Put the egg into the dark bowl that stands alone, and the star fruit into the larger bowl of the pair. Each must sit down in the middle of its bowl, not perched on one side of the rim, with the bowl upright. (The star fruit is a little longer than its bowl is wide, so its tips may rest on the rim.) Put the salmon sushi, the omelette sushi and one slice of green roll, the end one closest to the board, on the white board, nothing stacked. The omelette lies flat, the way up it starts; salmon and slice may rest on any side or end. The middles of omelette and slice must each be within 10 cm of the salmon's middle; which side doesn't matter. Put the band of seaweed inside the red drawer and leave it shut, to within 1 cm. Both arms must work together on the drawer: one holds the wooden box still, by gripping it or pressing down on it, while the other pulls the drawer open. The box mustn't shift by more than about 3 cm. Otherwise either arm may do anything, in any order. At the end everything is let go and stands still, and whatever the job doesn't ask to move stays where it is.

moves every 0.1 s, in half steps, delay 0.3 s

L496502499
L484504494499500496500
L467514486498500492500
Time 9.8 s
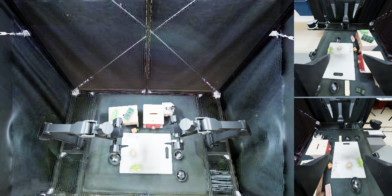C563 R476736309580560496493503400086 L526735306422562494494502600085

L451522478499500488500
L438532469498500486500
L428542462497500482500
L422554455499500480500
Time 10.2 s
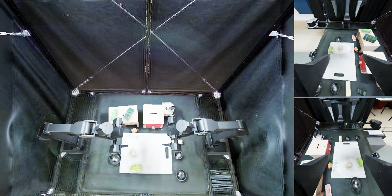C563 R476736309580560496493503400086 L522737304424565493493503600085

L418566448499500480500
L418580441501500479500
L422592434500500477500
L428598432503500479500
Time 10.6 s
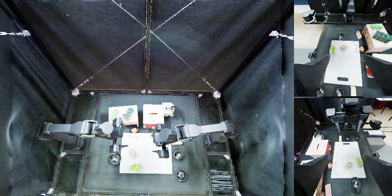C563 R476736309580560496493503400086 L507747296434574492494504600085

L439602434503500481500
L449606435506500482500
L460602442506500484500
L469592448505500486500
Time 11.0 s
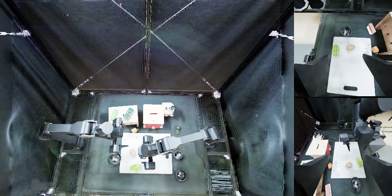C563 R476736309580560496493503400086 L492767283446584493494504600085

L478578458503500489500
L486558471502500491500
L493534481
L496510493
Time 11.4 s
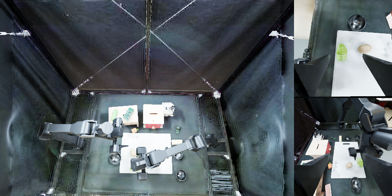C563 R476736309580560496493503400086 L485788271456590496493501600085

L498500499
hold
hold
hold
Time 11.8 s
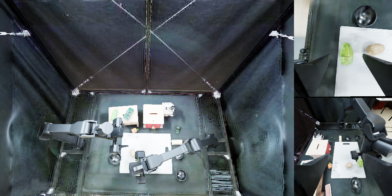C563 R476736309580560496493503400086 L484794268459591496493501600085

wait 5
L497510503502502499489
L495518505502506499489
L497526503
L496528501500500500505
L496528499
L496528499
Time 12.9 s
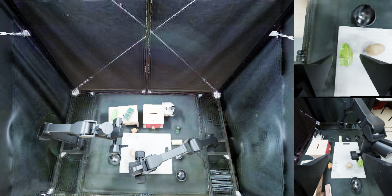C563 R476736309580560496493503400086 L483796268459591498495500600072

L496524499
L496520499
L499512498499500498460
L500506500499500498460
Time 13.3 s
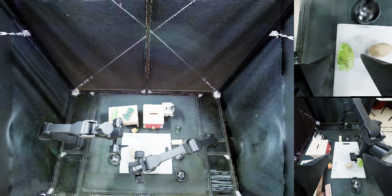C563 R476736309580560496493503400086 L482801269459591498496500600074

L500502500500500500473
L500500500500500500492
L502500499500500500494
L500500500500500500494
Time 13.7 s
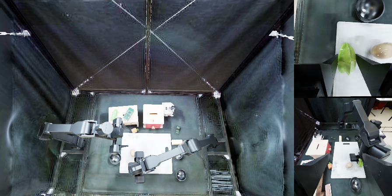C563 R476736309580560496493503400086 L482803269459591498496500600040

L500502500500500500494
L502488501500500500504
L508478500
L508468498
L504476499
L506478498
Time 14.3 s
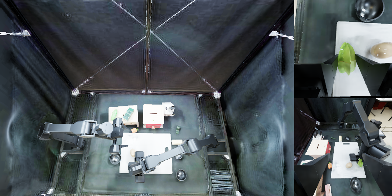C563 R476736309580560496493503400086 L483803269460591498496500600039

L508476500
L512472499
L510478497
L504488499
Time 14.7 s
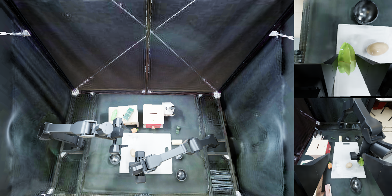C563 R476736309580560496493503400086 L484798269460591498496500600039

hold
hold
hold
hold
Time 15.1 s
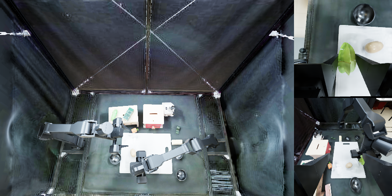C563 R476736309580560496493503400086 L485794268459591498495500600039

L505498497
L523496484
L547494467
L571490454
L592490448499500498500
L611488450
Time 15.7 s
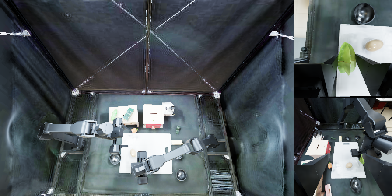C563 R476736309580560496493503400086 L488793266459591498496500600039

L627494456
L635500464499500498500
L639506477
L638510490
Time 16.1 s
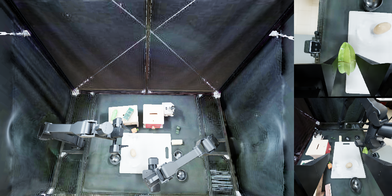C563 R476736309580560496493503400086 L507791256460591498496500600039

L629514503
L618518514501500502500
L601522521
L580520520
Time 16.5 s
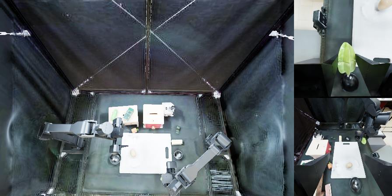C563 R476736309580560496493503400086 L535791252460592498496500600039

L559518517501500502500
L534510512
L514504505
L501500502
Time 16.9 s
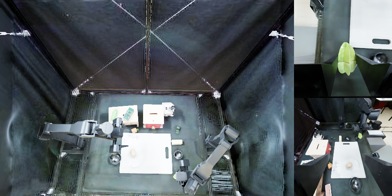C563 R476736309580560496493503400086 L554794255459591499496499600039

hold
hold
hold
hold
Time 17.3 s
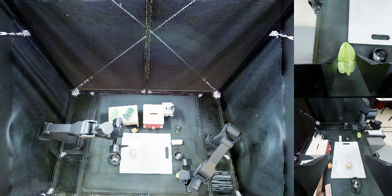C563 R476736309580560496493503400086 L557794256458591499496499600039

L501510502
L502520501
L502526501
L502526499
L501522502
L501518502
L502512501500500500514
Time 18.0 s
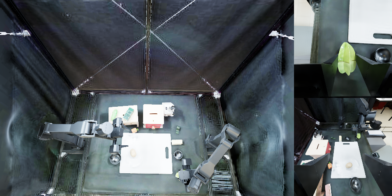C563 R476736309580560496493503400086 L557798257458591499496500600039

L500504500500500500510
L500502500500500500506
L500502500500500500495
hold
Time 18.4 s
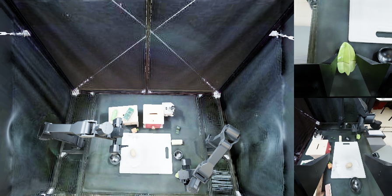C563 R476736309580560496493503400086 L557801257457590499496500600048

hold
hold
hold
L502488501
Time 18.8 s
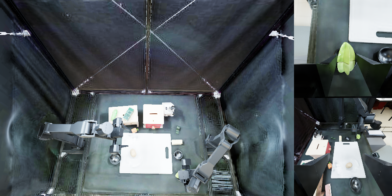C563 R476736309580560496493503400086 L557801257457590499496500600047

L504476501
L506468498
L506468500
L504474499
L501476504500500500513
L501474510500500500513
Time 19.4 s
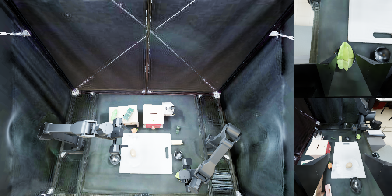C563 R476736309580560496493503400086 L558797257458591499496499600047

L501470510500500500507
L501470510
L501476510
L499486504
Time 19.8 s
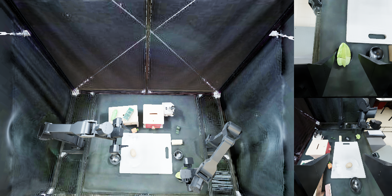C563 R476736309580560496493503400086 L558792258458591499496499600062

L501496502
hold
hold
hold
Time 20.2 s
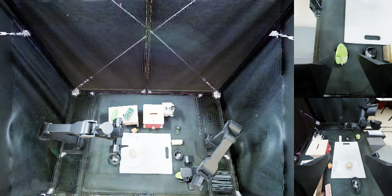C563 R476736309580560496493503400086 L558788260458591499496499600059

R501504498502502501500
R507516496506506507500
R513532494514514513500
R518550491520522521500
R521564486526528526500
R521576484529534530500
R521586484530540533500
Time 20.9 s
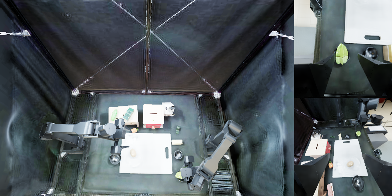C563 R478740308575566496487508401086 L558788260458591499496499600059

R516592483530546535500
R512598482529548538500
R506598482524552537500
R502596483521552538500
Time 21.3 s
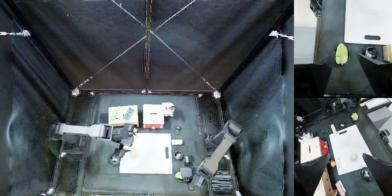C563 R483756304558582493460521411086 L558788260458591499496499600059

R497592482518554537500
R491586484513550534500
R488578487510546530500
R489566489507542527500
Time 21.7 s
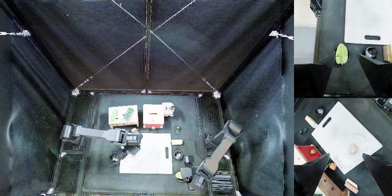C563 R485776300531595491426518435086 L558788260458591499496499600059

R487554491504534522500
R490538494502524516500
R493524496501514510500
R498508499499506504500
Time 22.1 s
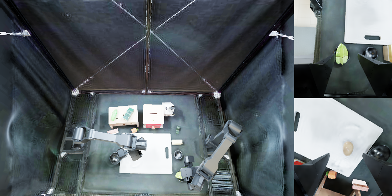C563 R483792296507599491408503462086 L558788260458591499496499600059

R502500499
hold
hold
hold
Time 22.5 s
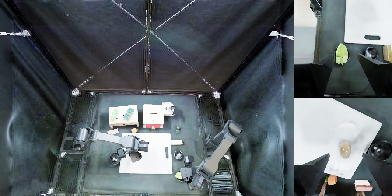C563 R482796295500600491405497470086 L558788260458591499496499600059

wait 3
R498510501500502500483
R497524503500504500483
R498528501500504500495
R498530501500502500507
R500528500
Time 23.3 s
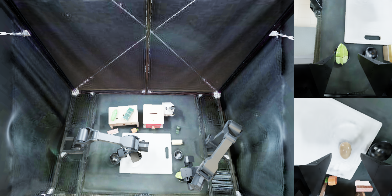C563 R482797295500600491404497471069 L558788260458591499496499600059

R500528500
R500518500
R499516498
R499516498
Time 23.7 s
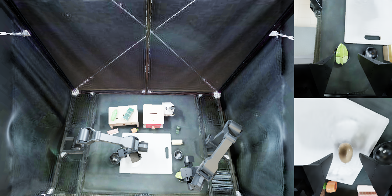C563 R482803295500600491404497473069 L558788260458591499496499600059

R498512501500500500462
R498506501501500502462
R498502501501500502475
R501500502500500500492
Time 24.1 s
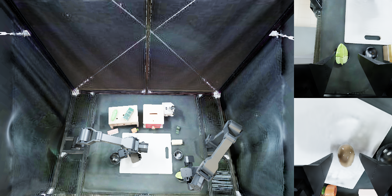C563 R482806295500600491404498473062 L558788260458591499496499600059

R500500500500498500493
R500500500500500500493
R500488500
R498476501
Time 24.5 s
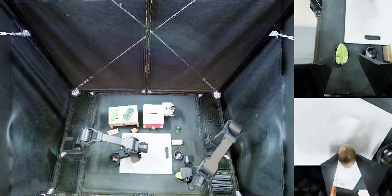C563 R481807295500600491404497473038 L558788260458591499496499600059

R498468501
R498478501
R494480500
R491476498
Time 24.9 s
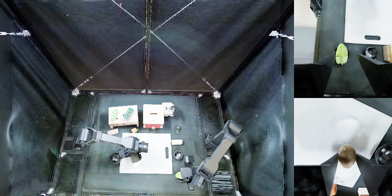C563 R481804295500600491404497473038 L558788260458591499496499600059

R491470496
R493478498
R498490499
hold
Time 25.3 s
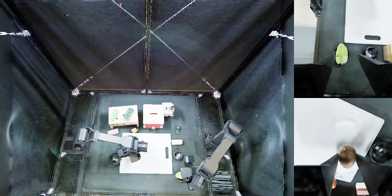C563 R480799295499600491404497473038 L558788260458591499496499600059

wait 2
R490496494500496500490
R457492480500492500490
R419490468500486500490
R394494466502480499490
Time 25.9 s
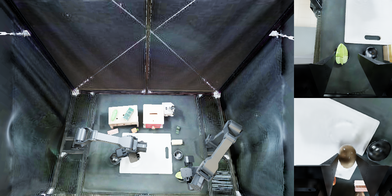C563 R479797294500600491404497473038 L558788260458591499496499600059

R385500471500478500490
R398506482500482500490
R433508491500488500490
R472506497
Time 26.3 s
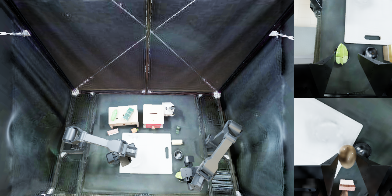C563 R463795289501600491407498463038 L558788260458591499496499600059

R494502500
hold
hold
hold
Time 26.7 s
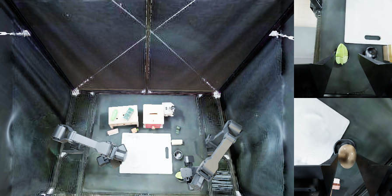C563 R451796287502600491410498456038 L558788260458591499496499600059

hold
R501510502
R498520501
R498526501
R500526500
R500526500
R498526501
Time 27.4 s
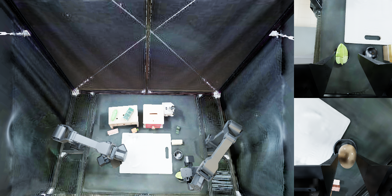C563 R451798287502600491410498456038 L558788260458591499496499600059

R498526501
R498526501
R500522500
R500518500
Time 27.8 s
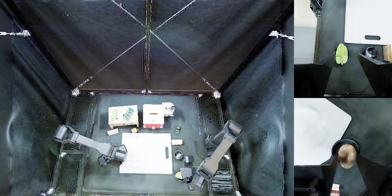C563 R451803287502600491410498456038 L558788260458591499496499600059

R500510500500500500514
R500504500500500500510
R498500501500500500507
hold
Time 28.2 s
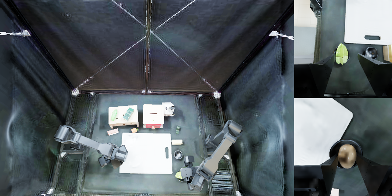C563 R451807287502600491410498456039 L558788260458591499496499600059

hold
hold
hold
R500488500
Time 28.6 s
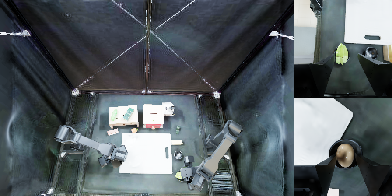C563 R451807287503600491410498456048 L558788260458591499496499600059

R500476500
R500470500
R500470500
R502480499
R498482507
R497480513
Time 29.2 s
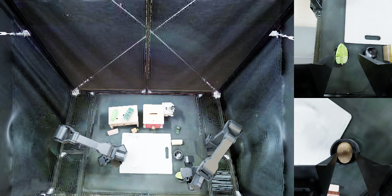C563 R451803287502600492410498456048 L558788260458591499496499600059

R494476518
R494476518
R498484509
R501494502
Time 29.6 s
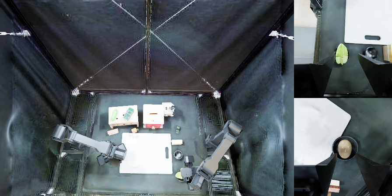C563 R450799289502600492410498456048 L558788260458591499496499600059

hold
hold
hold
R502498506500496500500
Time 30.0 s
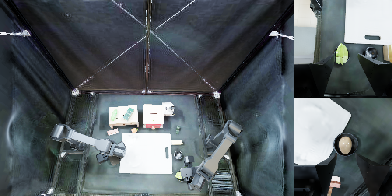C563 R450796291502600492410498456048 L558788260458591499496499600059

R500500515503486497500
R500502531507472494500
R495502545510456491500
R495502557511444487500
R491504567510436485500
R489504573511428480500
R483504577511424478500
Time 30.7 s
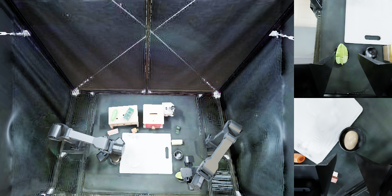C563 R449796298509600498422505437048 L558788260458591499496499600059

R479504576510422475500
R476504573510422475500
R475504569510426475500
R475502563507432473500
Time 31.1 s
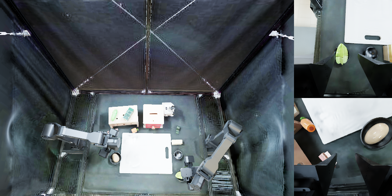C563 R445796314520597513464520409048 L558788260458591499496499600059

R473504555506440476500
R478502543504450478500
R482502532504462482500
R488500518503478489500
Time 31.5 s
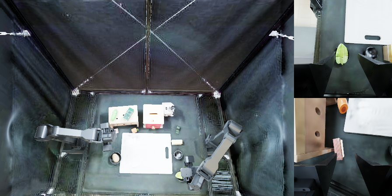C563 R438796328526591531516528405048 L558788260458591499496499600059

R494500508501492496500
hold
hold
hold
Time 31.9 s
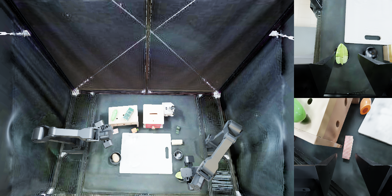C563 R434796334528587540539528412048 L558788260458591499496499600059

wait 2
R502512501
R505522503500496500500
R505526505
R505526505
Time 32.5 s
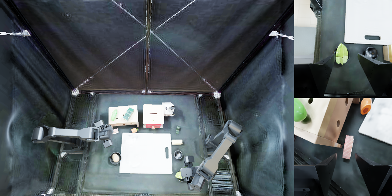C563 R434796334528587540539527412048 L558788260458591499496499600059

R504526507
R503526505
R503526505
R505526505
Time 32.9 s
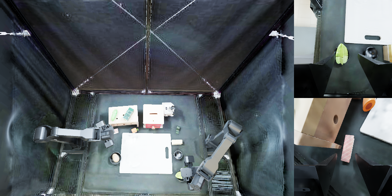C563 R435801335527587540541527413048 L558788260458591499496499600059

R503524505
R503520503
R501512502500500500466
R500504500500500500466
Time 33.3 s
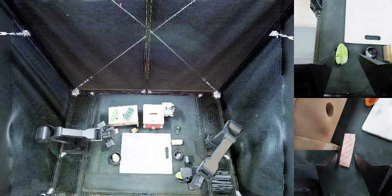C563 R435806336527587540541527413048 L558788260458591499496499600059

R500500500500500500480
R500500500500500500491
R498500501500498500491
R500502500500500500491
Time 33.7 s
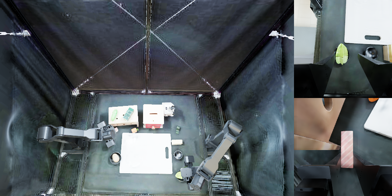C563 R435808336527587540541528413024 L558788260458591499496499600059

hold
hold
R501490496
R501480489
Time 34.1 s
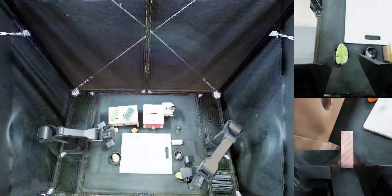C563 R435808336526588540541528413024 L558788260458591499496499600059

R504472484
R505474488
R503476489
R503474487
R504472484
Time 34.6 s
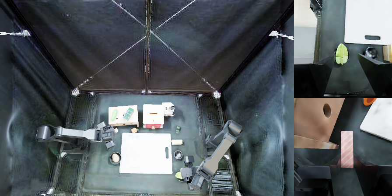C563 R435804334526588540541528413024 L558788260458591499496499600059

R505476486
R503486495
R502494499
hold
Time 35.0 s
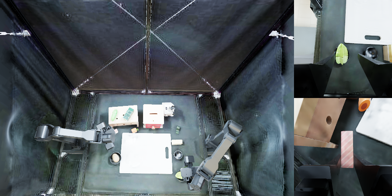C563 R436800331526588540541528413024 L558788260458591499496499600059

hold
hold
R508496498
R527488491497496497490
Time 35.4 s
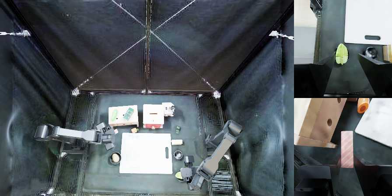C563 R436799331526588540541528413024 L558788260458591499496499600059

R553480482495490495490
R578474473492484492490
R597476461490482492490
R611480450489480490490
R618490439489478490490
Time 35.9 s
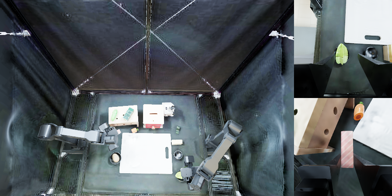C563 R441797329526588540544526414024 L558788260458591499496499600059

R617504433489478490490
R609514429489478490490
R597522430490480492490
R578528437490482494490
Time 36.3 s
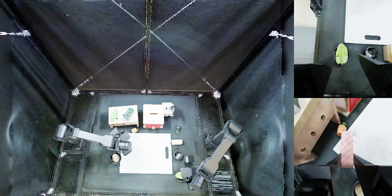C563 R465794318526589537559516421024 L558788260458591499496499600059

R557526451493486496490
R533516468497492497490
R513506486
R503502497
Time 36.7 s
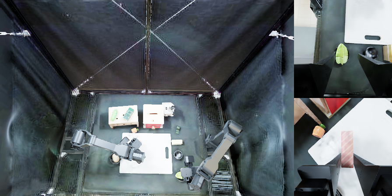C563 R482799305526590535569508428024 L558788260458591499496499600059

hold
hold
hold
hold
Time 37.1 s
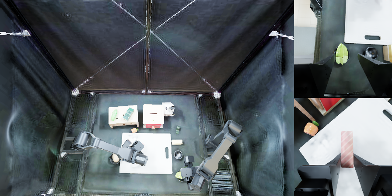C563 R485801302526590535571507430024 L558788260458591499496499600059

R502510499
R500522500
R498518501
R500516500
R502520499
R500516500498500501516
R498506501498500501516
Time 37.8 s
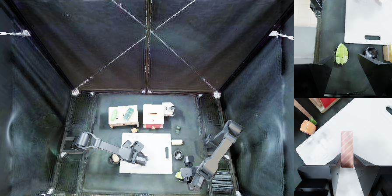C563 R485804302526590535571507430024 L558788260458591499496499600059

R500500500500500500512
hold
hold
hold
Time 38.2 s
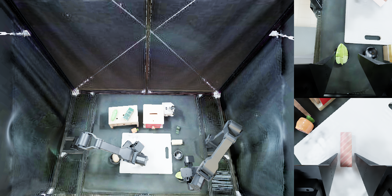C563 R485806302526590535571507430040 L558788260458591499496499600059

hold
R498490499
R495476497
R497470495
R499474496
R496474499500500500525
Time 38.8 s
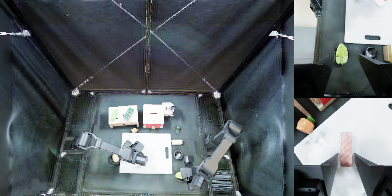C563 R485805302526590535571507430038 L558788260458591499496499600059

R495474505500500500525
R495470505500500500514
R497478505
R499488502
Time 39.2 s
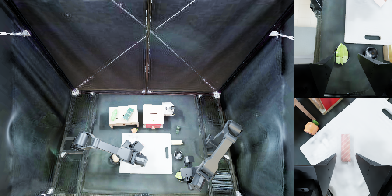C563 R484800301526590535571507430058 L558788260458591499496499600059

R500496500
hold
hold
hold
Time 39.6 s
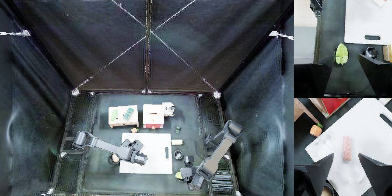C563 R484796302525590535571507430065 L558788260458591499496499600059

hold
R501492512498498501500
R497474544496494507500
R490446586489488513500
R475424616483484515500
R456412628477482514500
R442406623476482513500
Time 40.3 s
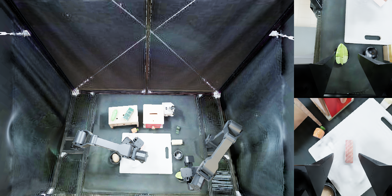C563 R484793308522592533573507432065 L558788260458591499496499600059

R433412605475484509500
R438428579481488505500
R457454547488492501500
R481480515
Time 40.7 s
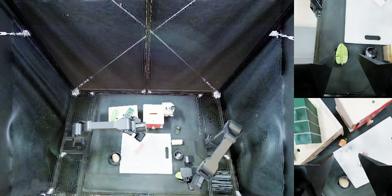C563 R474775333509597521581505441065 L558788260458591499496499600059

hold
hold
hold
hold
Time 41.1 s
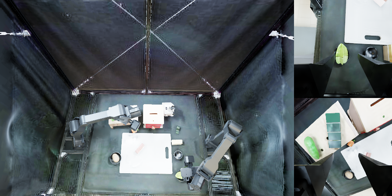C563 R467767341507599514583501445065 L558788260458591499496499600059

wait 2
R493502520497498503500
R478500558491494506500
R473500567489492507500
R483500536495496503500
R496500507
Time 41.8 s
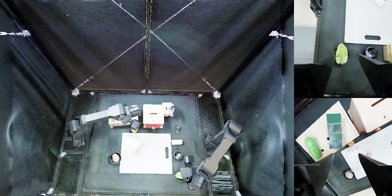C563 R466768343506599512584502446065 L558788260458591499496499600059

hold
hold
hold
R499510498500498500500
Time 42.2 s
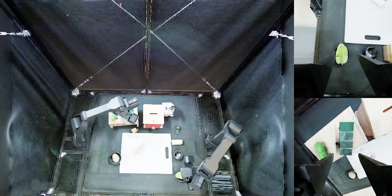C563 R463768350503600509585502448065 L558788260458591499496499600059

R501520498500496500500
R499526498
R500526500
R500528500
R500528500
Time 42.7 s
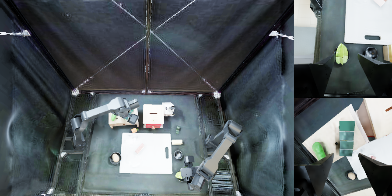C563 R463770350503600509586502449065 L558788260458591499496499600059

R500522500
R501518502
R498510501499500498460
R500504500499500498460
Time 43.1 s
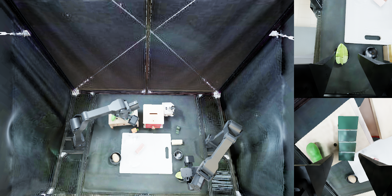C563 R463776350503600508586502449065 L558788260458591499496499600059

R500500500500500500475
R501500502500500500492
R500500500500500500493
R500500500500500500493
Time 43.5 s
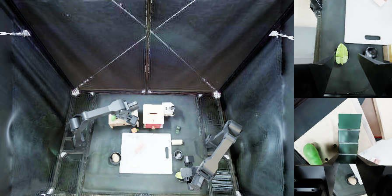C563 R462778350503600509586501450033 L558788260458591499496499600059

R496492493
R490484484
R488480478
R488482478
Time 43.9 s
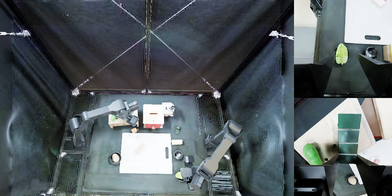C563 R462777350503600508586501450033 L558788260458591499496499600059

R488482480
R491484484
R491484484
R489482482
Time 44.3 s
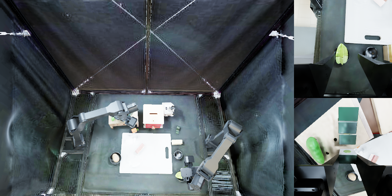C563 R460774346504600508586501449033 L558788260458591499496499600059

R488480480
R488480480
R488480480
R490484486
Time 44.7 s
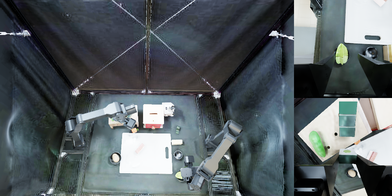C563 R459771343504600508586501449033 L558788260458591499496499600059

R496492493
hold
hold
hold
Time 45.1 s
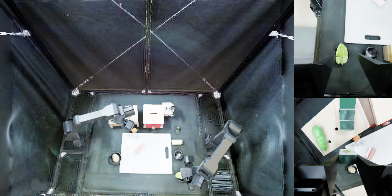C563 R457767339504600508586501449033 L558788260458591499496499600059

R512512493500506500490
R544550470500524500490
R572598437500544500490
R581632410501558502490
R569640396500560500490
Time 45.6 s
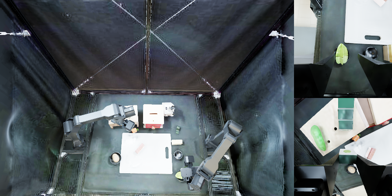C563 R459769338504600509585501447033 L558788260458591499496499600059

R548624402500554500490
R525582433500536500490
R511534472500514500490
R501506496
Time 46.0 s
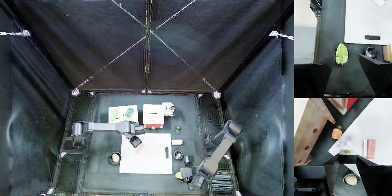C563 R474794321507600507559501419033 L558788260458591499496499600059

hold
hold
hold
hold
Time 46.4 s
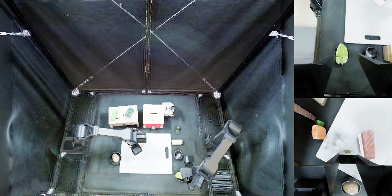C563 R476801315507600506549502413033 L558788260458591499496499600059

R500508500
R500518500
R500522500
R500520500
R500518500
R500516500
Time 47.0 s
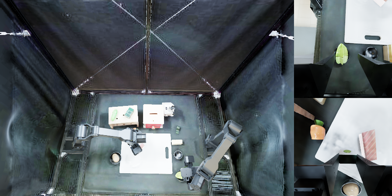C563 R476803315507600506549501413033 L558788260458591499496499600059

R500510500498500501516
R500504500498500501516
R498500501500500500512
hold
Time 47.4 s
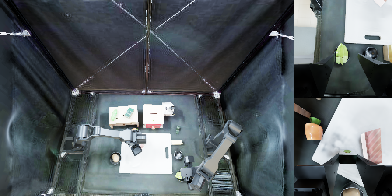C563 R476806315507600506549501413034 L558788260458591499496499600059

hold
hold
hold
R502488499
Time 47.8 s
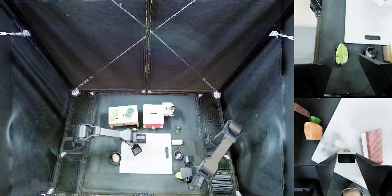C563 R476807315507600505549501413048 L558788260458591499496499600059

R500478500
R499470498
R498476501
R501476504
R503474505
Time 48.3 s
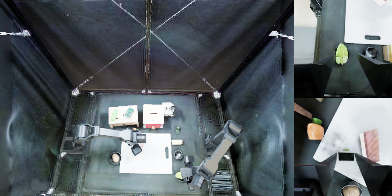C563 R476804315507600505549501413048 L558788260458591499496499600059

R504470507
R502478506
R501490502
hold
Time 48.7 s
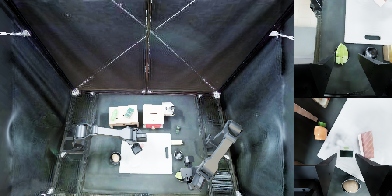C563 R476799316507600505550501413048 L558788260458591499496499600059

hold
hold
R506490509499504498500
R520468530499512490500
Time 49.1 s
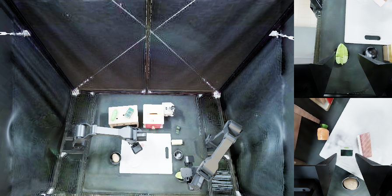C563 R477797316507600505550501413048 L558788260458591499496499600059

R535438553501520481500
R542416572503526474500
R538410579507528473500
R525420570510524477500
R512444546508516485500
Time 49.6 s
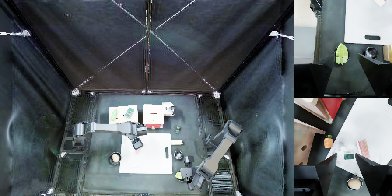C563 R482789324516599505541498409048 L558788260458591499496499600059

R505476519502506493500
R501496504
hold
hold
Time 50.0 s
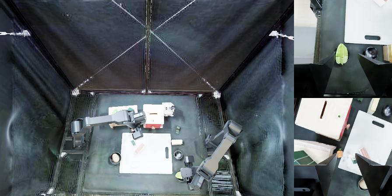C563 R487775336530595506528498404048 L558788260458591499496499600059

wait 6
R506500507499502498500
R524502529500510494500
R545506558498518486500
R559508588501524479500
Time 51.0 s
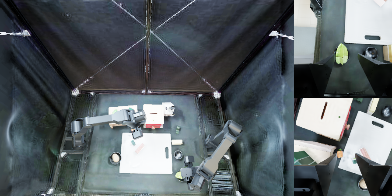C563 R487775336530595506527497404048 L558788260458591499496499600059

R562508608503528474500
R554508618507528471500
R543504615511526472500
R530504597513520478500
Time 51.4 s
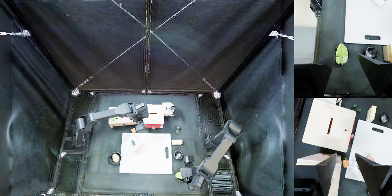C563 R496777349540592501515494401048 L558788260458591499496499600059

R516502560508514485500
R507500525504506493500
R503500503
hold
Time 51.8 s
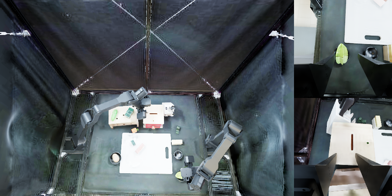C563 R504779370555584498498499400048 L558788260458591499496499600059

hold
hold
hold
hold
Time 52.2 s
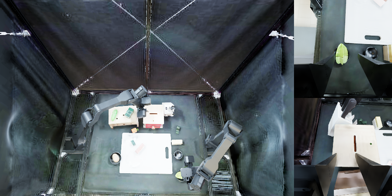C563 R505779371557582498496500400048 L558788260458591499496499600059

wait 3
L497500505
L489506522503500495500
L481512544506502490500
L474516565509502487500
L475520583510502483500
L478522597507502481500
L486524603504502478500
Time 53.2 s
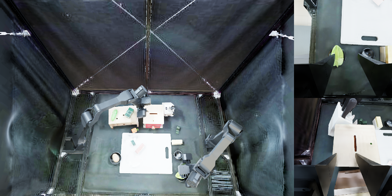C563 R505779372557582498496500400048 L556789266461592502497497600059

L493522605503504479500
L503520603498504478500
L511520596497504480500
L517518587493502483500
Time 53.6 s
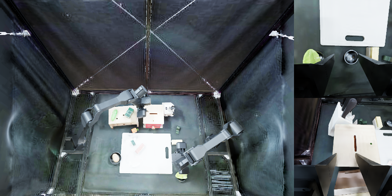C563 R505779372557582498496500400048 L552793285474596506499494600059

L520516573492502486500
L518510559491502490500
L517508539492502494500
L512506522
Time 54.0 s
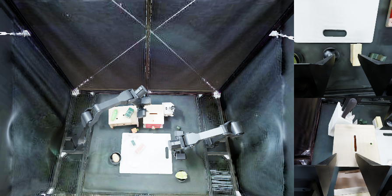C563 R505779372557582498496500400048 L554797304487599503501497600059

L505502509
hold
hold
hold
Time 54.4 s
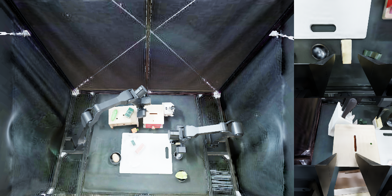C563 R505779372557582498496500400048 L556798311491600499502501600059

hold
L500510500500496500500
L498522501500492500500
L498530501499494498500
L498530501
L500528500
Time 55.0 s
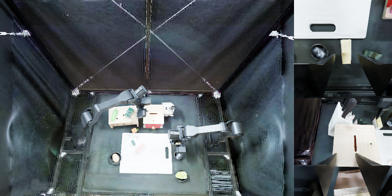C563 R505779372557582498496500400048 L556799311491600499500501600059

L500526500
L498516501
L498514501
L500518500
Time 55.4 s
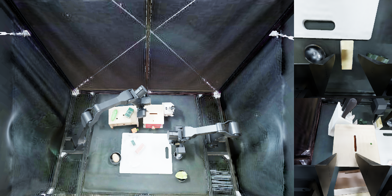C563 R505779372557582498496500400048 L556805311492600498498502600059

L500512500500500500461
L500504500500500500461
L500500500501500502474
L500502500500500500492
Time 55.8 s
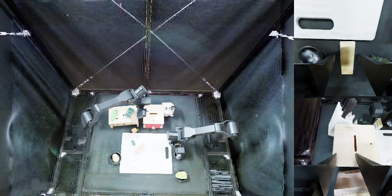C563 R505779372557582498496500400048 L556808311492600498498502600053

L500502500500500500492
L498500501500500500492
L500488500
L499476498
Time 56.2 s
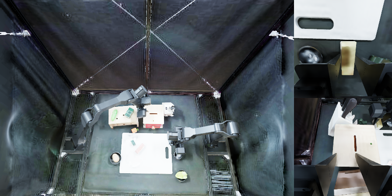C563 R505779372557582498496500400048 L556809311491600498498502600029

L500470500
L500478500
L494478500
L491474496
L488470495
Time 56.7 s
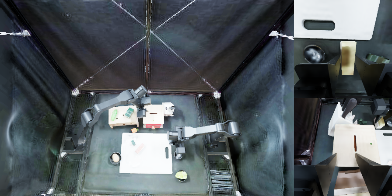C563 R505779372557582498496500400048 L556805311491600498498502600029

L493480498
L496492499
hold
hold
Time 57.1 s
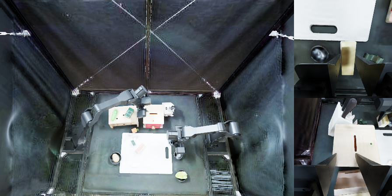C563 R505779372557582498496500400048 L554800311491600498498502600029

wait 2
L496498499500498500490
L481492497500492500490
L460486490500484500490
L440480485500476500490
L424478479500468500490
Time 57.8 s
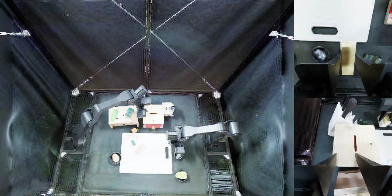C563 R505779372557582498496500400048 L553799310491600498497502600029

L412480474499464498490
L404484468500460500490
L403490462500458500490
L402496460500458500490
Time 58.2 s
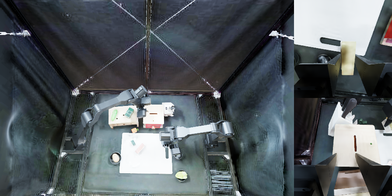C563 R505779372557582498496500400048 L541796307492600496480502598029

L406504457500458500490
L413510455500458500490
L424514456500462500490
L438516461500466500490
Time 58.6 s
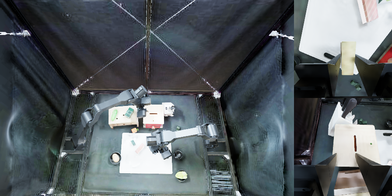C563 R505779372557582498496500400048 L521795300494600494453503588029

L451518465500472500490
L465516476500478500490
L479510485500488500490
L494504493
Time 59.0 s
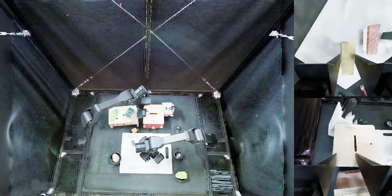C563 R505779372557582498496500400048 L509798293496600492434503575029

hold
hold
hold
hold
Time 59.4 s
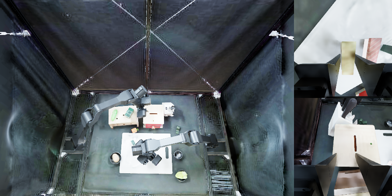C563 R505779372557582498496500400048 L504801289497600492427503568029

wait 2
L500508500
L500516500
L501522502
L500522500
L501518502
L501516502
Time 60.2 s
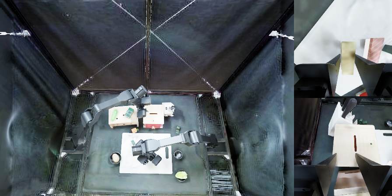C563 R505779372557582498496500400048 L504802289497600492427503568029

L500510500498500501516
L500506500500500500516
L500500500500500500513
hold
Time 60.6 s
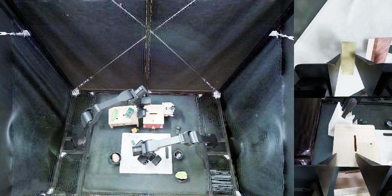C563 R505779372557582498496500400048 L504806289497600492427503568030

hold
hold
hold
hold
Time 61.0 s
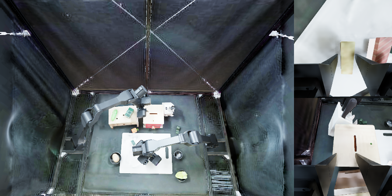C563 R505779372557582498496500400048 L505806289497600491427504568044

L500488500
L500476500
L500470500
L501476502
L499476504501500502507
L502474506500500500507
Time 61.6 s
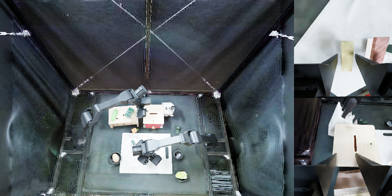C563 R505779372557582498496500400048 L505803289497600491427504568044

L502470508500500500505
L502476508
L499490504
hold
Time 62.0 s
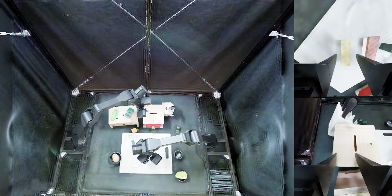C563 R505779372557582498496500400048 L505798290497600491427504568050

hold
hold
L501498504502498499500
L502500514504492501500
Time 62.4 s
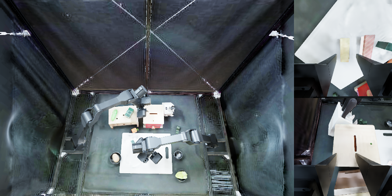C563 R505779372557582498496500400048 L505796291497600491427503568050

L503498532509484502500
L505498550515476502500
L506494562519470503500
L510492570523464500500
L513492577526462497500
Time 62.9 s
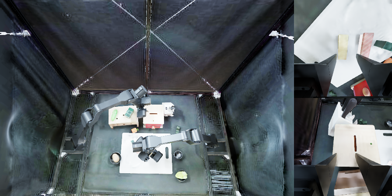C563 R505779372557582498496500400048 L505796295497600495422500563050

L517492580526460495500
L522492581527462493500
L521488577527462491500
L521488571524464489500
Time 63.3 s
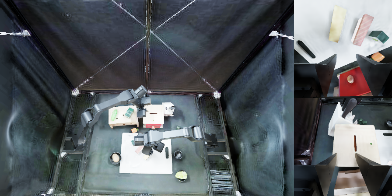C563 R505779372557582498496500400048 L508795309497600509409493541050

L520490561520470488500
L520490551518474489500
L517492539514482490500
L508494523507488494500
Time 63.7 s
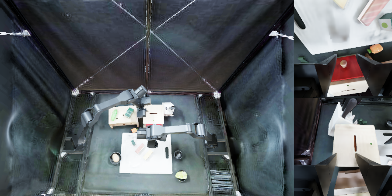C563 R505779372557582498496500400048 L512793324498597524401495514050

L503498510
hold
hold
hold
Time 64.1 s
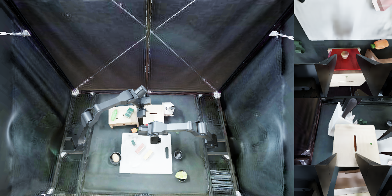C563 R505779372557582498496500400048 L515791331500595531400500502050

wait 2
R498510501 L502510506
R498520501 L503520510
R500526500 L504524514
R500526500 L502524514
R500524500 L503520512
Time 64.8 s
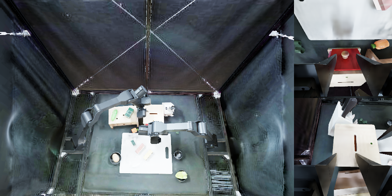C563 R505780372557582498496500400048 L515792332500595531400499502050

R499526498 L503520510
R499522498 L502512506500500500461
R497518497 L501506502500500500461
R495518497497500505500 L500502500500500500475
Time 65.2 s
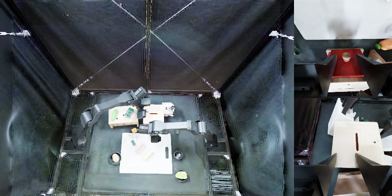C563 R505782372558581499496501400048 L516796334500595531400499503050

R495520497497500505500 L500500500500500500490
R495520497497500505500 L500500500500500500490
R498516499 L500500500500500500490
R497518497 L499500488
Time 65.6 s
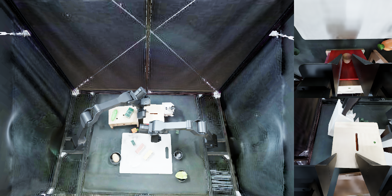C563 R505782372559581499496502400048 L516798335500595531400499503022

R497518497 L500500475
R495518497 L498500469
R497518497 L498500469
R498516499 L499500471
R498516499 L499500471
R497516497 L499500471
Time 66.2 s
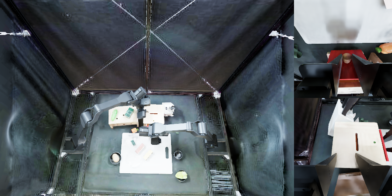C563 R505782372559581499496502400048 L516798331500595531400499503022

R496516499 L499500471
R496518499 L498500469
R496518499 L499500471
R497516497 L498500469
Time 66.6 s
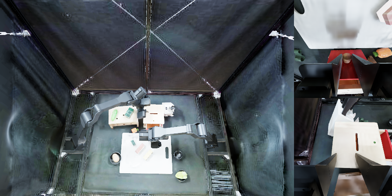C563 R506782372559581499496502400048 L516798325500595531400499503022

R497518497 L499498471
R496518499 L499498471
R497518497 L499500471
R496516499 L499500482
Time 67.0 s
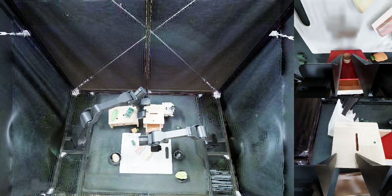C563 R506782372559581499496502400048 L516798320500595531400499503022

R496518499 L500500484
R497518497 L500498484
R497518497 L499500482
R497518497 L497500490500498500519
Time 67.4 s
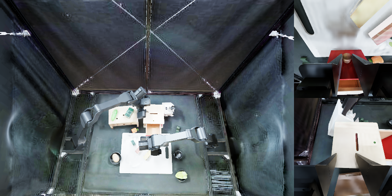C563 R506782372559581499496502400048 L516798314500595531400499503022

R498516499 L499500498500498500519
R497516497 L500500500500500500515
R496516499
R497518497
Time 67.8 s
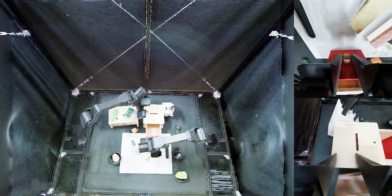C563 R506782372559581499496502400048 L515798312500595532400499502034

R497518497
R497518497
R495518497
R497506497 L499488498
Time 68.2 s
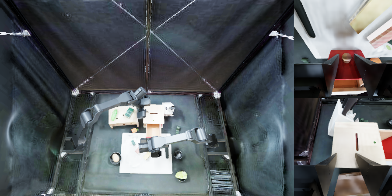C563 R506782372559581499496502400048 L515798312500595532400499502038

R497494497 L501480498
R498484499 L499474496
R498488499 L501482498
R500494500 L499488498
L500492500
L500490500
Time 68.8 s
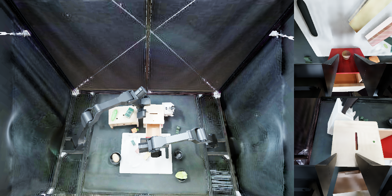C563 R505782372556583498496500400048 L515794311500595532400500502038

L499490498
L499490498
L499490498
L500490500
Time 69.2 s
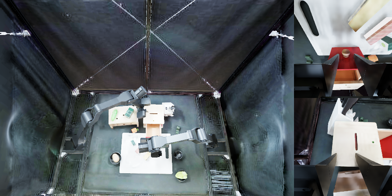C563 R505781372557582498496500400048 L515792311500595532400499502038

L500490500
L500490500
L499494498
hold
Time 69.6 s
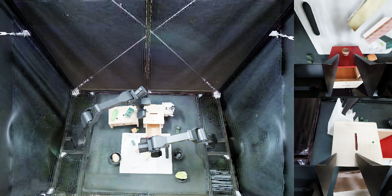C563 R505781372556582498496500400048 L515791311500595532400499502038

hold
hold
hold
hold
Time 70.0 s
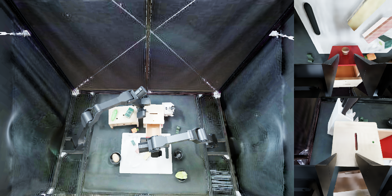C563 R505781372556583498496500400048 L515790311500595532400499502038

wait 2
L508496500
L528486503
L555478504
L578474506
L593476506
L600482508
L594492510
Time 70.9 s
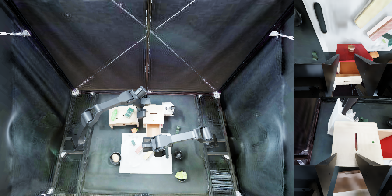C563 R505781372556583498496500400048 L523786311500595532400499502038

L577498508
L547500506
L519500503
hold
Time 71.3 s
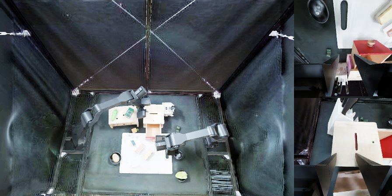C563 R505781372556583498496500400048 L541782313500595532400499502038

hold
hold
hold
L504506507499502498500
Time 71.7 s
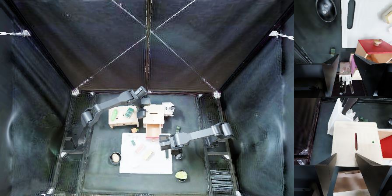C563 R505781372556583498496500400048 L545782313499595532400499502038

L512522530495506497500
L526540557490512494500
L539554576486516495500
L551562582484520496500
L558564576483520498500
L561560564485518500500
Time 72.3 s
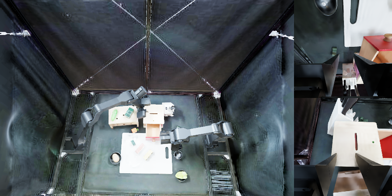C563 R505781372556583498496500400048 L549787321503596527400501508038

L554548546488514501500
L536530526492508500500
L513510509
hold
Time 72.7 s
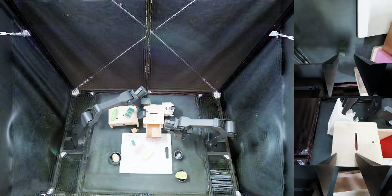C563 R505781372556583498496500400048 L560799335507598516402503521038

hold
hold
hold
L500510500
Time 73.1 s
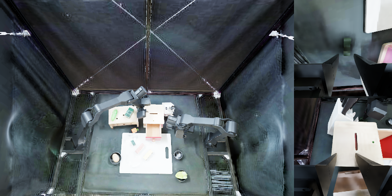C563 R505781372556583498496500400048 L563801337507599513403504523038

L499518502500504500500
L499524504
L499524502
L501524502
L501524502
L501520502
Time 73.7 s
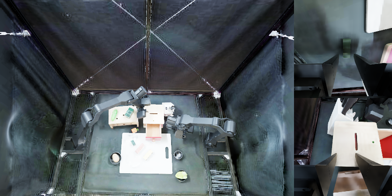C563 R505781372556583498496500400048 L563804338507599513403504525038

L501518502
L502512501500500500470
L502504499500500500470
L502500499500500500483
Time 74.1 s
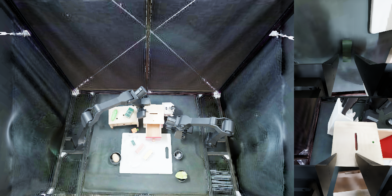C563 R505781372556583498496500400048 L563809338507599513403504525038

L500500500500500500491
L500500500500500500491
L500500500500500500491
L499488498
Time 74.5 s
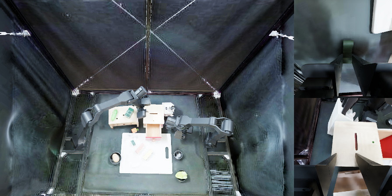C563 R505781372556583498496500400048 L563810338507599513403504525018

L500478494
L498470494
L499474496
L499476490
L504478482
L505478480
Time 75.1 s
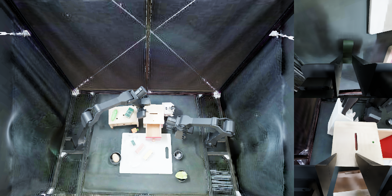C563 R505781372556583498496500400048 L563805337507599513403504525018

L503478481
L501478481
L504482482
L504482482
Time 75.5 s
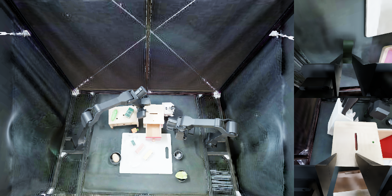C563 R505781372556583498496500400048 L563801334507599513403504525018

L503480481
L503478481
L504480482
L499488490
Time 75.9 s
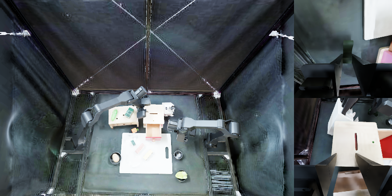C563 R505781372556583498496500400048 L564797330507599513403504525018

L499496496
hold
hold
hold
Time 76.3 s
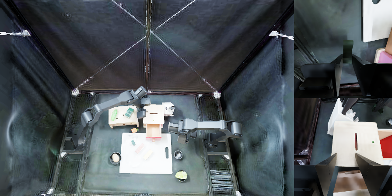C563 R505781372556583498496500400048 L564794327507599514403504525018

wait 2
L496498501
L482490503500496500490
L462478504501494502490
L443468505501494504490
L429462507501492504490
L417458508501490502490
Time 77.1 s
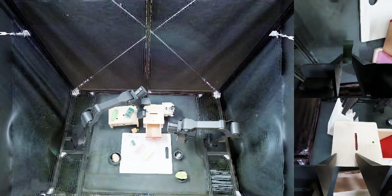C563 R505781372556583498496500400048 L562793328507599514403503524018

L410456505501488504490
L408458504501486504490
L409462502501486504490
L411466501503488503490
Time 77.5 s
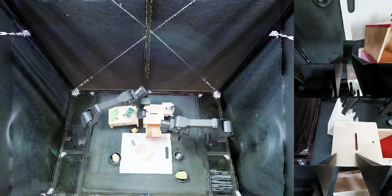C563 R505781372556583498496500400048 L547785329504599514402501519018

L417474500502488501490
L425478499501488504490
L437484498501490502490
L448488499501492502490
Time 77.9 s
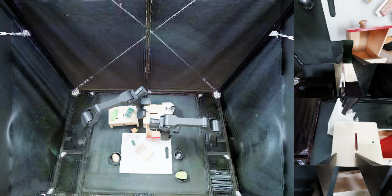C563 R505781372556583498496500400048 L529779329500599515400499510018

L463492500501494502490
L479496499
L492498500
hold
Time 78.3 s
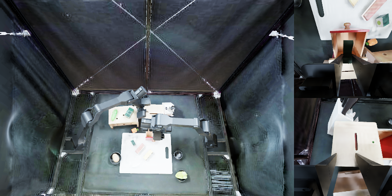C563 R505781372556583498496500400048 L517776329498599516400497503018

hold
hold
hold
hold
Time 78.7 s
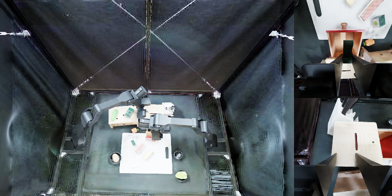C563 R505781372556583498496500400048 L515776330498599516400497502018

L500512500501500498490
L500524500
L502530499500500494490
L502530501
L501528502499500496490
L500530500498500494490
L500528500
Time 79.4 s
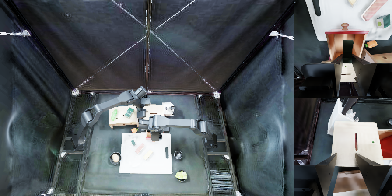C563 R505781372556583498496500400048 L516780329500599516400500502018

L502528499501500496490
L502530499
L502530499
L500530500
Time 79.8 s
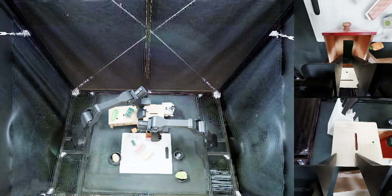C563 R505781372556583498496500400048 L516786329503599516400503502018

L500528500
L500528500
L500530500
L500528500
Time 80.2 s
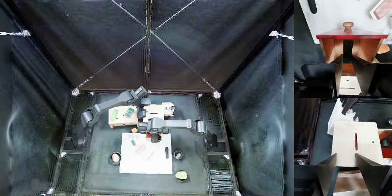C563 R505781372556583498496500400048 L516791329504599516400504502018

L502530499
L500518500499500498514
L498506501500500500514
L498498501500500500512
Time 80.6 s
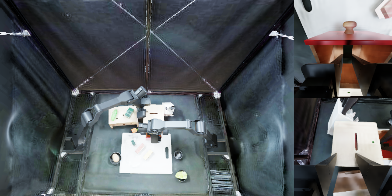C563 R505781372556583498496500400048 L516797329504599516400504502018

hold
hold
hold
hold
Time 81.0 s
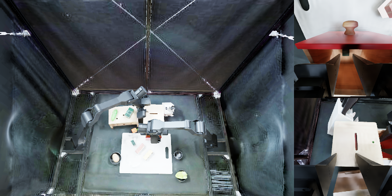C563 R505781372556583498496500400048 L516799329505599516400504502030

hold
L500488500
L499476498
L498470499
L499470498
L499468496
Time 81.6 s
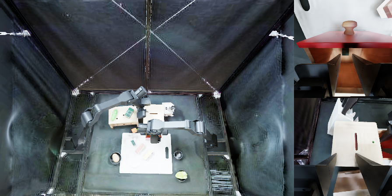C563 R505781372556583498496500400048 L516797329505599516400504502029

L499474498
L499474496501500504500
L498472494502500506500
L498470494500500508500
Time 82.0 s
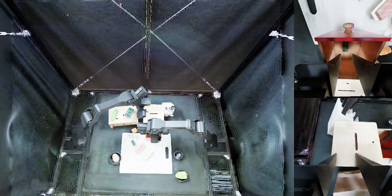C563 R505781372556583498496500400048 L516791329505599516400505502029

L498470494500500508500
L500470494500500508500
L498476494500500506500
L499486496
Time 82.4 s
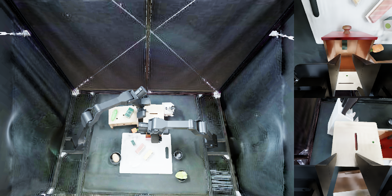C563 R505781372556583498496500400048 L516786328501599516400501502029

L500496500
hold
hold
L499496490506500500496
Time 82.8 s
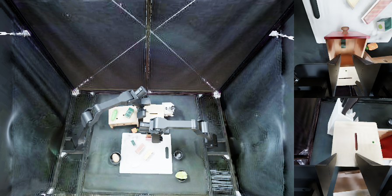C563 R505781372556583498496500400048 L516782327498599516400497502029

R500504500 L501494479514500498500
R500504500 L499492471518500497491
R500506500 L499494473516502498500
R499506498 L499496473514502498493
R499506498 L500500475514502498500
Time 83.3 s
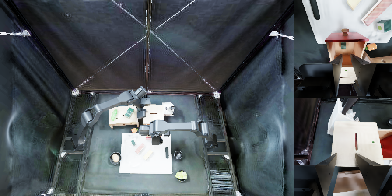C563 R505782372556583498496500400048 L516782324498598522400498501022

R501504498 L499502473508500500492
R500506500 L499504473
R498506501 L499508473499500498495
R500506500 L499510473
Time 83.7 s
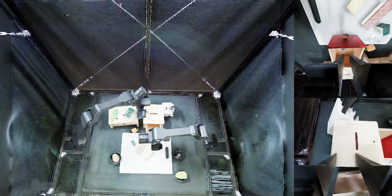C563 R505782372557582498496500400048 L515781318500595531400499502012

R499508498 L500516475500500500495
R500508500 L500518477
R498512501 L499522480
R498512499 L499522482
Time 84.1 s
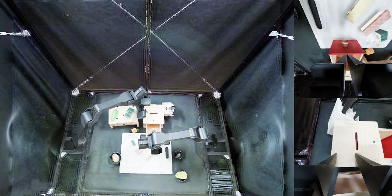C563 R505782372557582498496501400048 L515783313500595532400500502002

R499510498 L500526484
R499514498 L500526485
R499514498 L499526488
R499514496 L500526492
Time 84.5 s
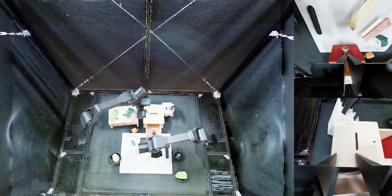C563 R505782372558582499496501400048 L515787309500595532400499502002

R498516499 L500530494
R498516499 L499530496
R498518499 L501522510
R498518499 L501514520
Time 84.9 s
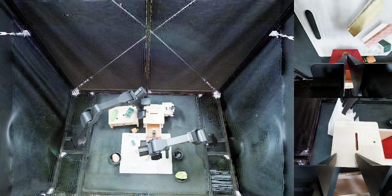C563 R505782372558581499496501400048 L515792307500595532400499502002

R497520497 L501506527
R495518497 L500502529
R497518497 L500500529
R495518497 L500500529
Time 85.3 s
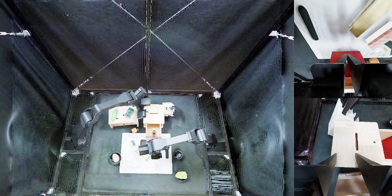C563 R505782372559581499496502400048 L516796309500595532400499502002

R497516497 L501502529
R497518497 L500500529
R497516497 L500500531
R497518497 L501500529
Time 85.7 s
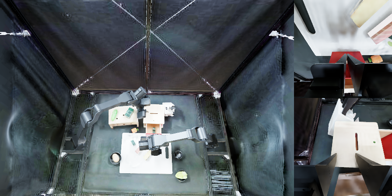C563 R505782372559581499496502400048 L516796315500595532400499502002

R497516497 L501500529
R497518497 L500500529
R497516497 L500500529
R497516497 L500500529
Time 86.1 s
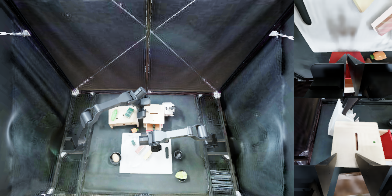C563 R505782372559581499496502400048 L516796321500595532400499502002

R497516497 L500500529
R497518497 L501502529
R497518497 L501500529
R495516497 L501500529
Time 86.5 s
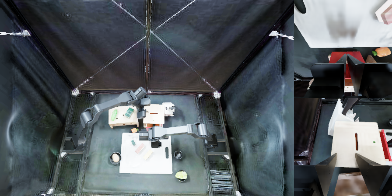C563 R505782372559581499496502400048 L516796327500595532400499502002

R497516497 L500498523
R497518497 L500500516
R497518497 L500500508
R497516497
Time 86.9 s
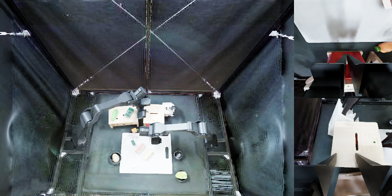C563 R505782372559581499496502400048 L516796332500595531400499502002

R495504495 L500492492500500500514
R493494496 L498484484500500500510
R493486496 L499480480500500500510
R493478496 L499480482
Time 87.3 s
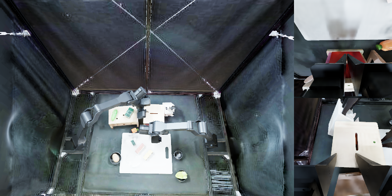C563 R505782372559581499496502400048 L516796333500595531400499502002

R495472497 L499480480
R493470496500500500512 L500478485500500500540
R485474492500500500512 L499474490500500500540
R483476492500500500506 L500472492500500500536
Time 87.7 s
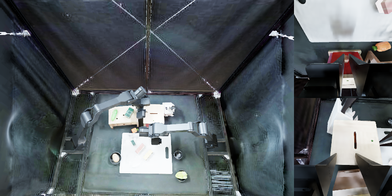C563 R504780371556583498496500400048 L516793330500595531400499502011

R483478492 L499474490500500500514
R481476493 L499474490
R488486495 L500484492
R498496499 L499494498
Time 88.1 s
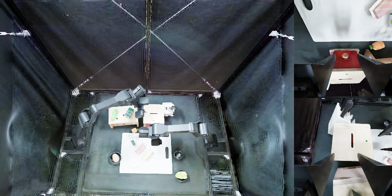C563 R501775370556583498497500400060 L516788327500595531400500502058

hold
hold
hold
hold
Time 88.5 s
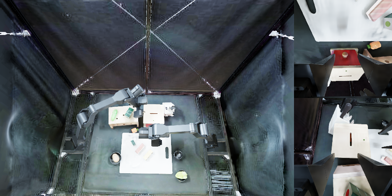C563 R499773370556583498497500400060 L516785326500595531400499502059

hold
hold
hold
hold
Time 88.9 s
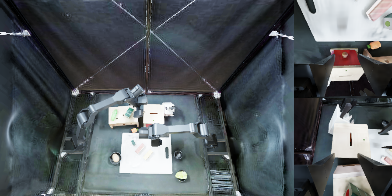C563 R499773369556583498497500400060 L516785326500595531400499502059

hold
hold
hold
hold
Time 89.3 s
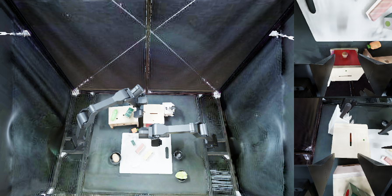C563 R499773369556583498497500400060 L516785326500595531400499502059

hold
hold
hold
hold
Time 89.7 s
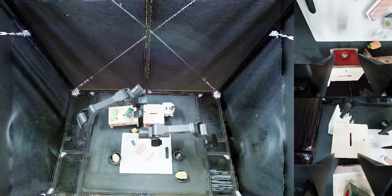C563 R499773369556583498497500400060 L516785326500595531400499502059

done
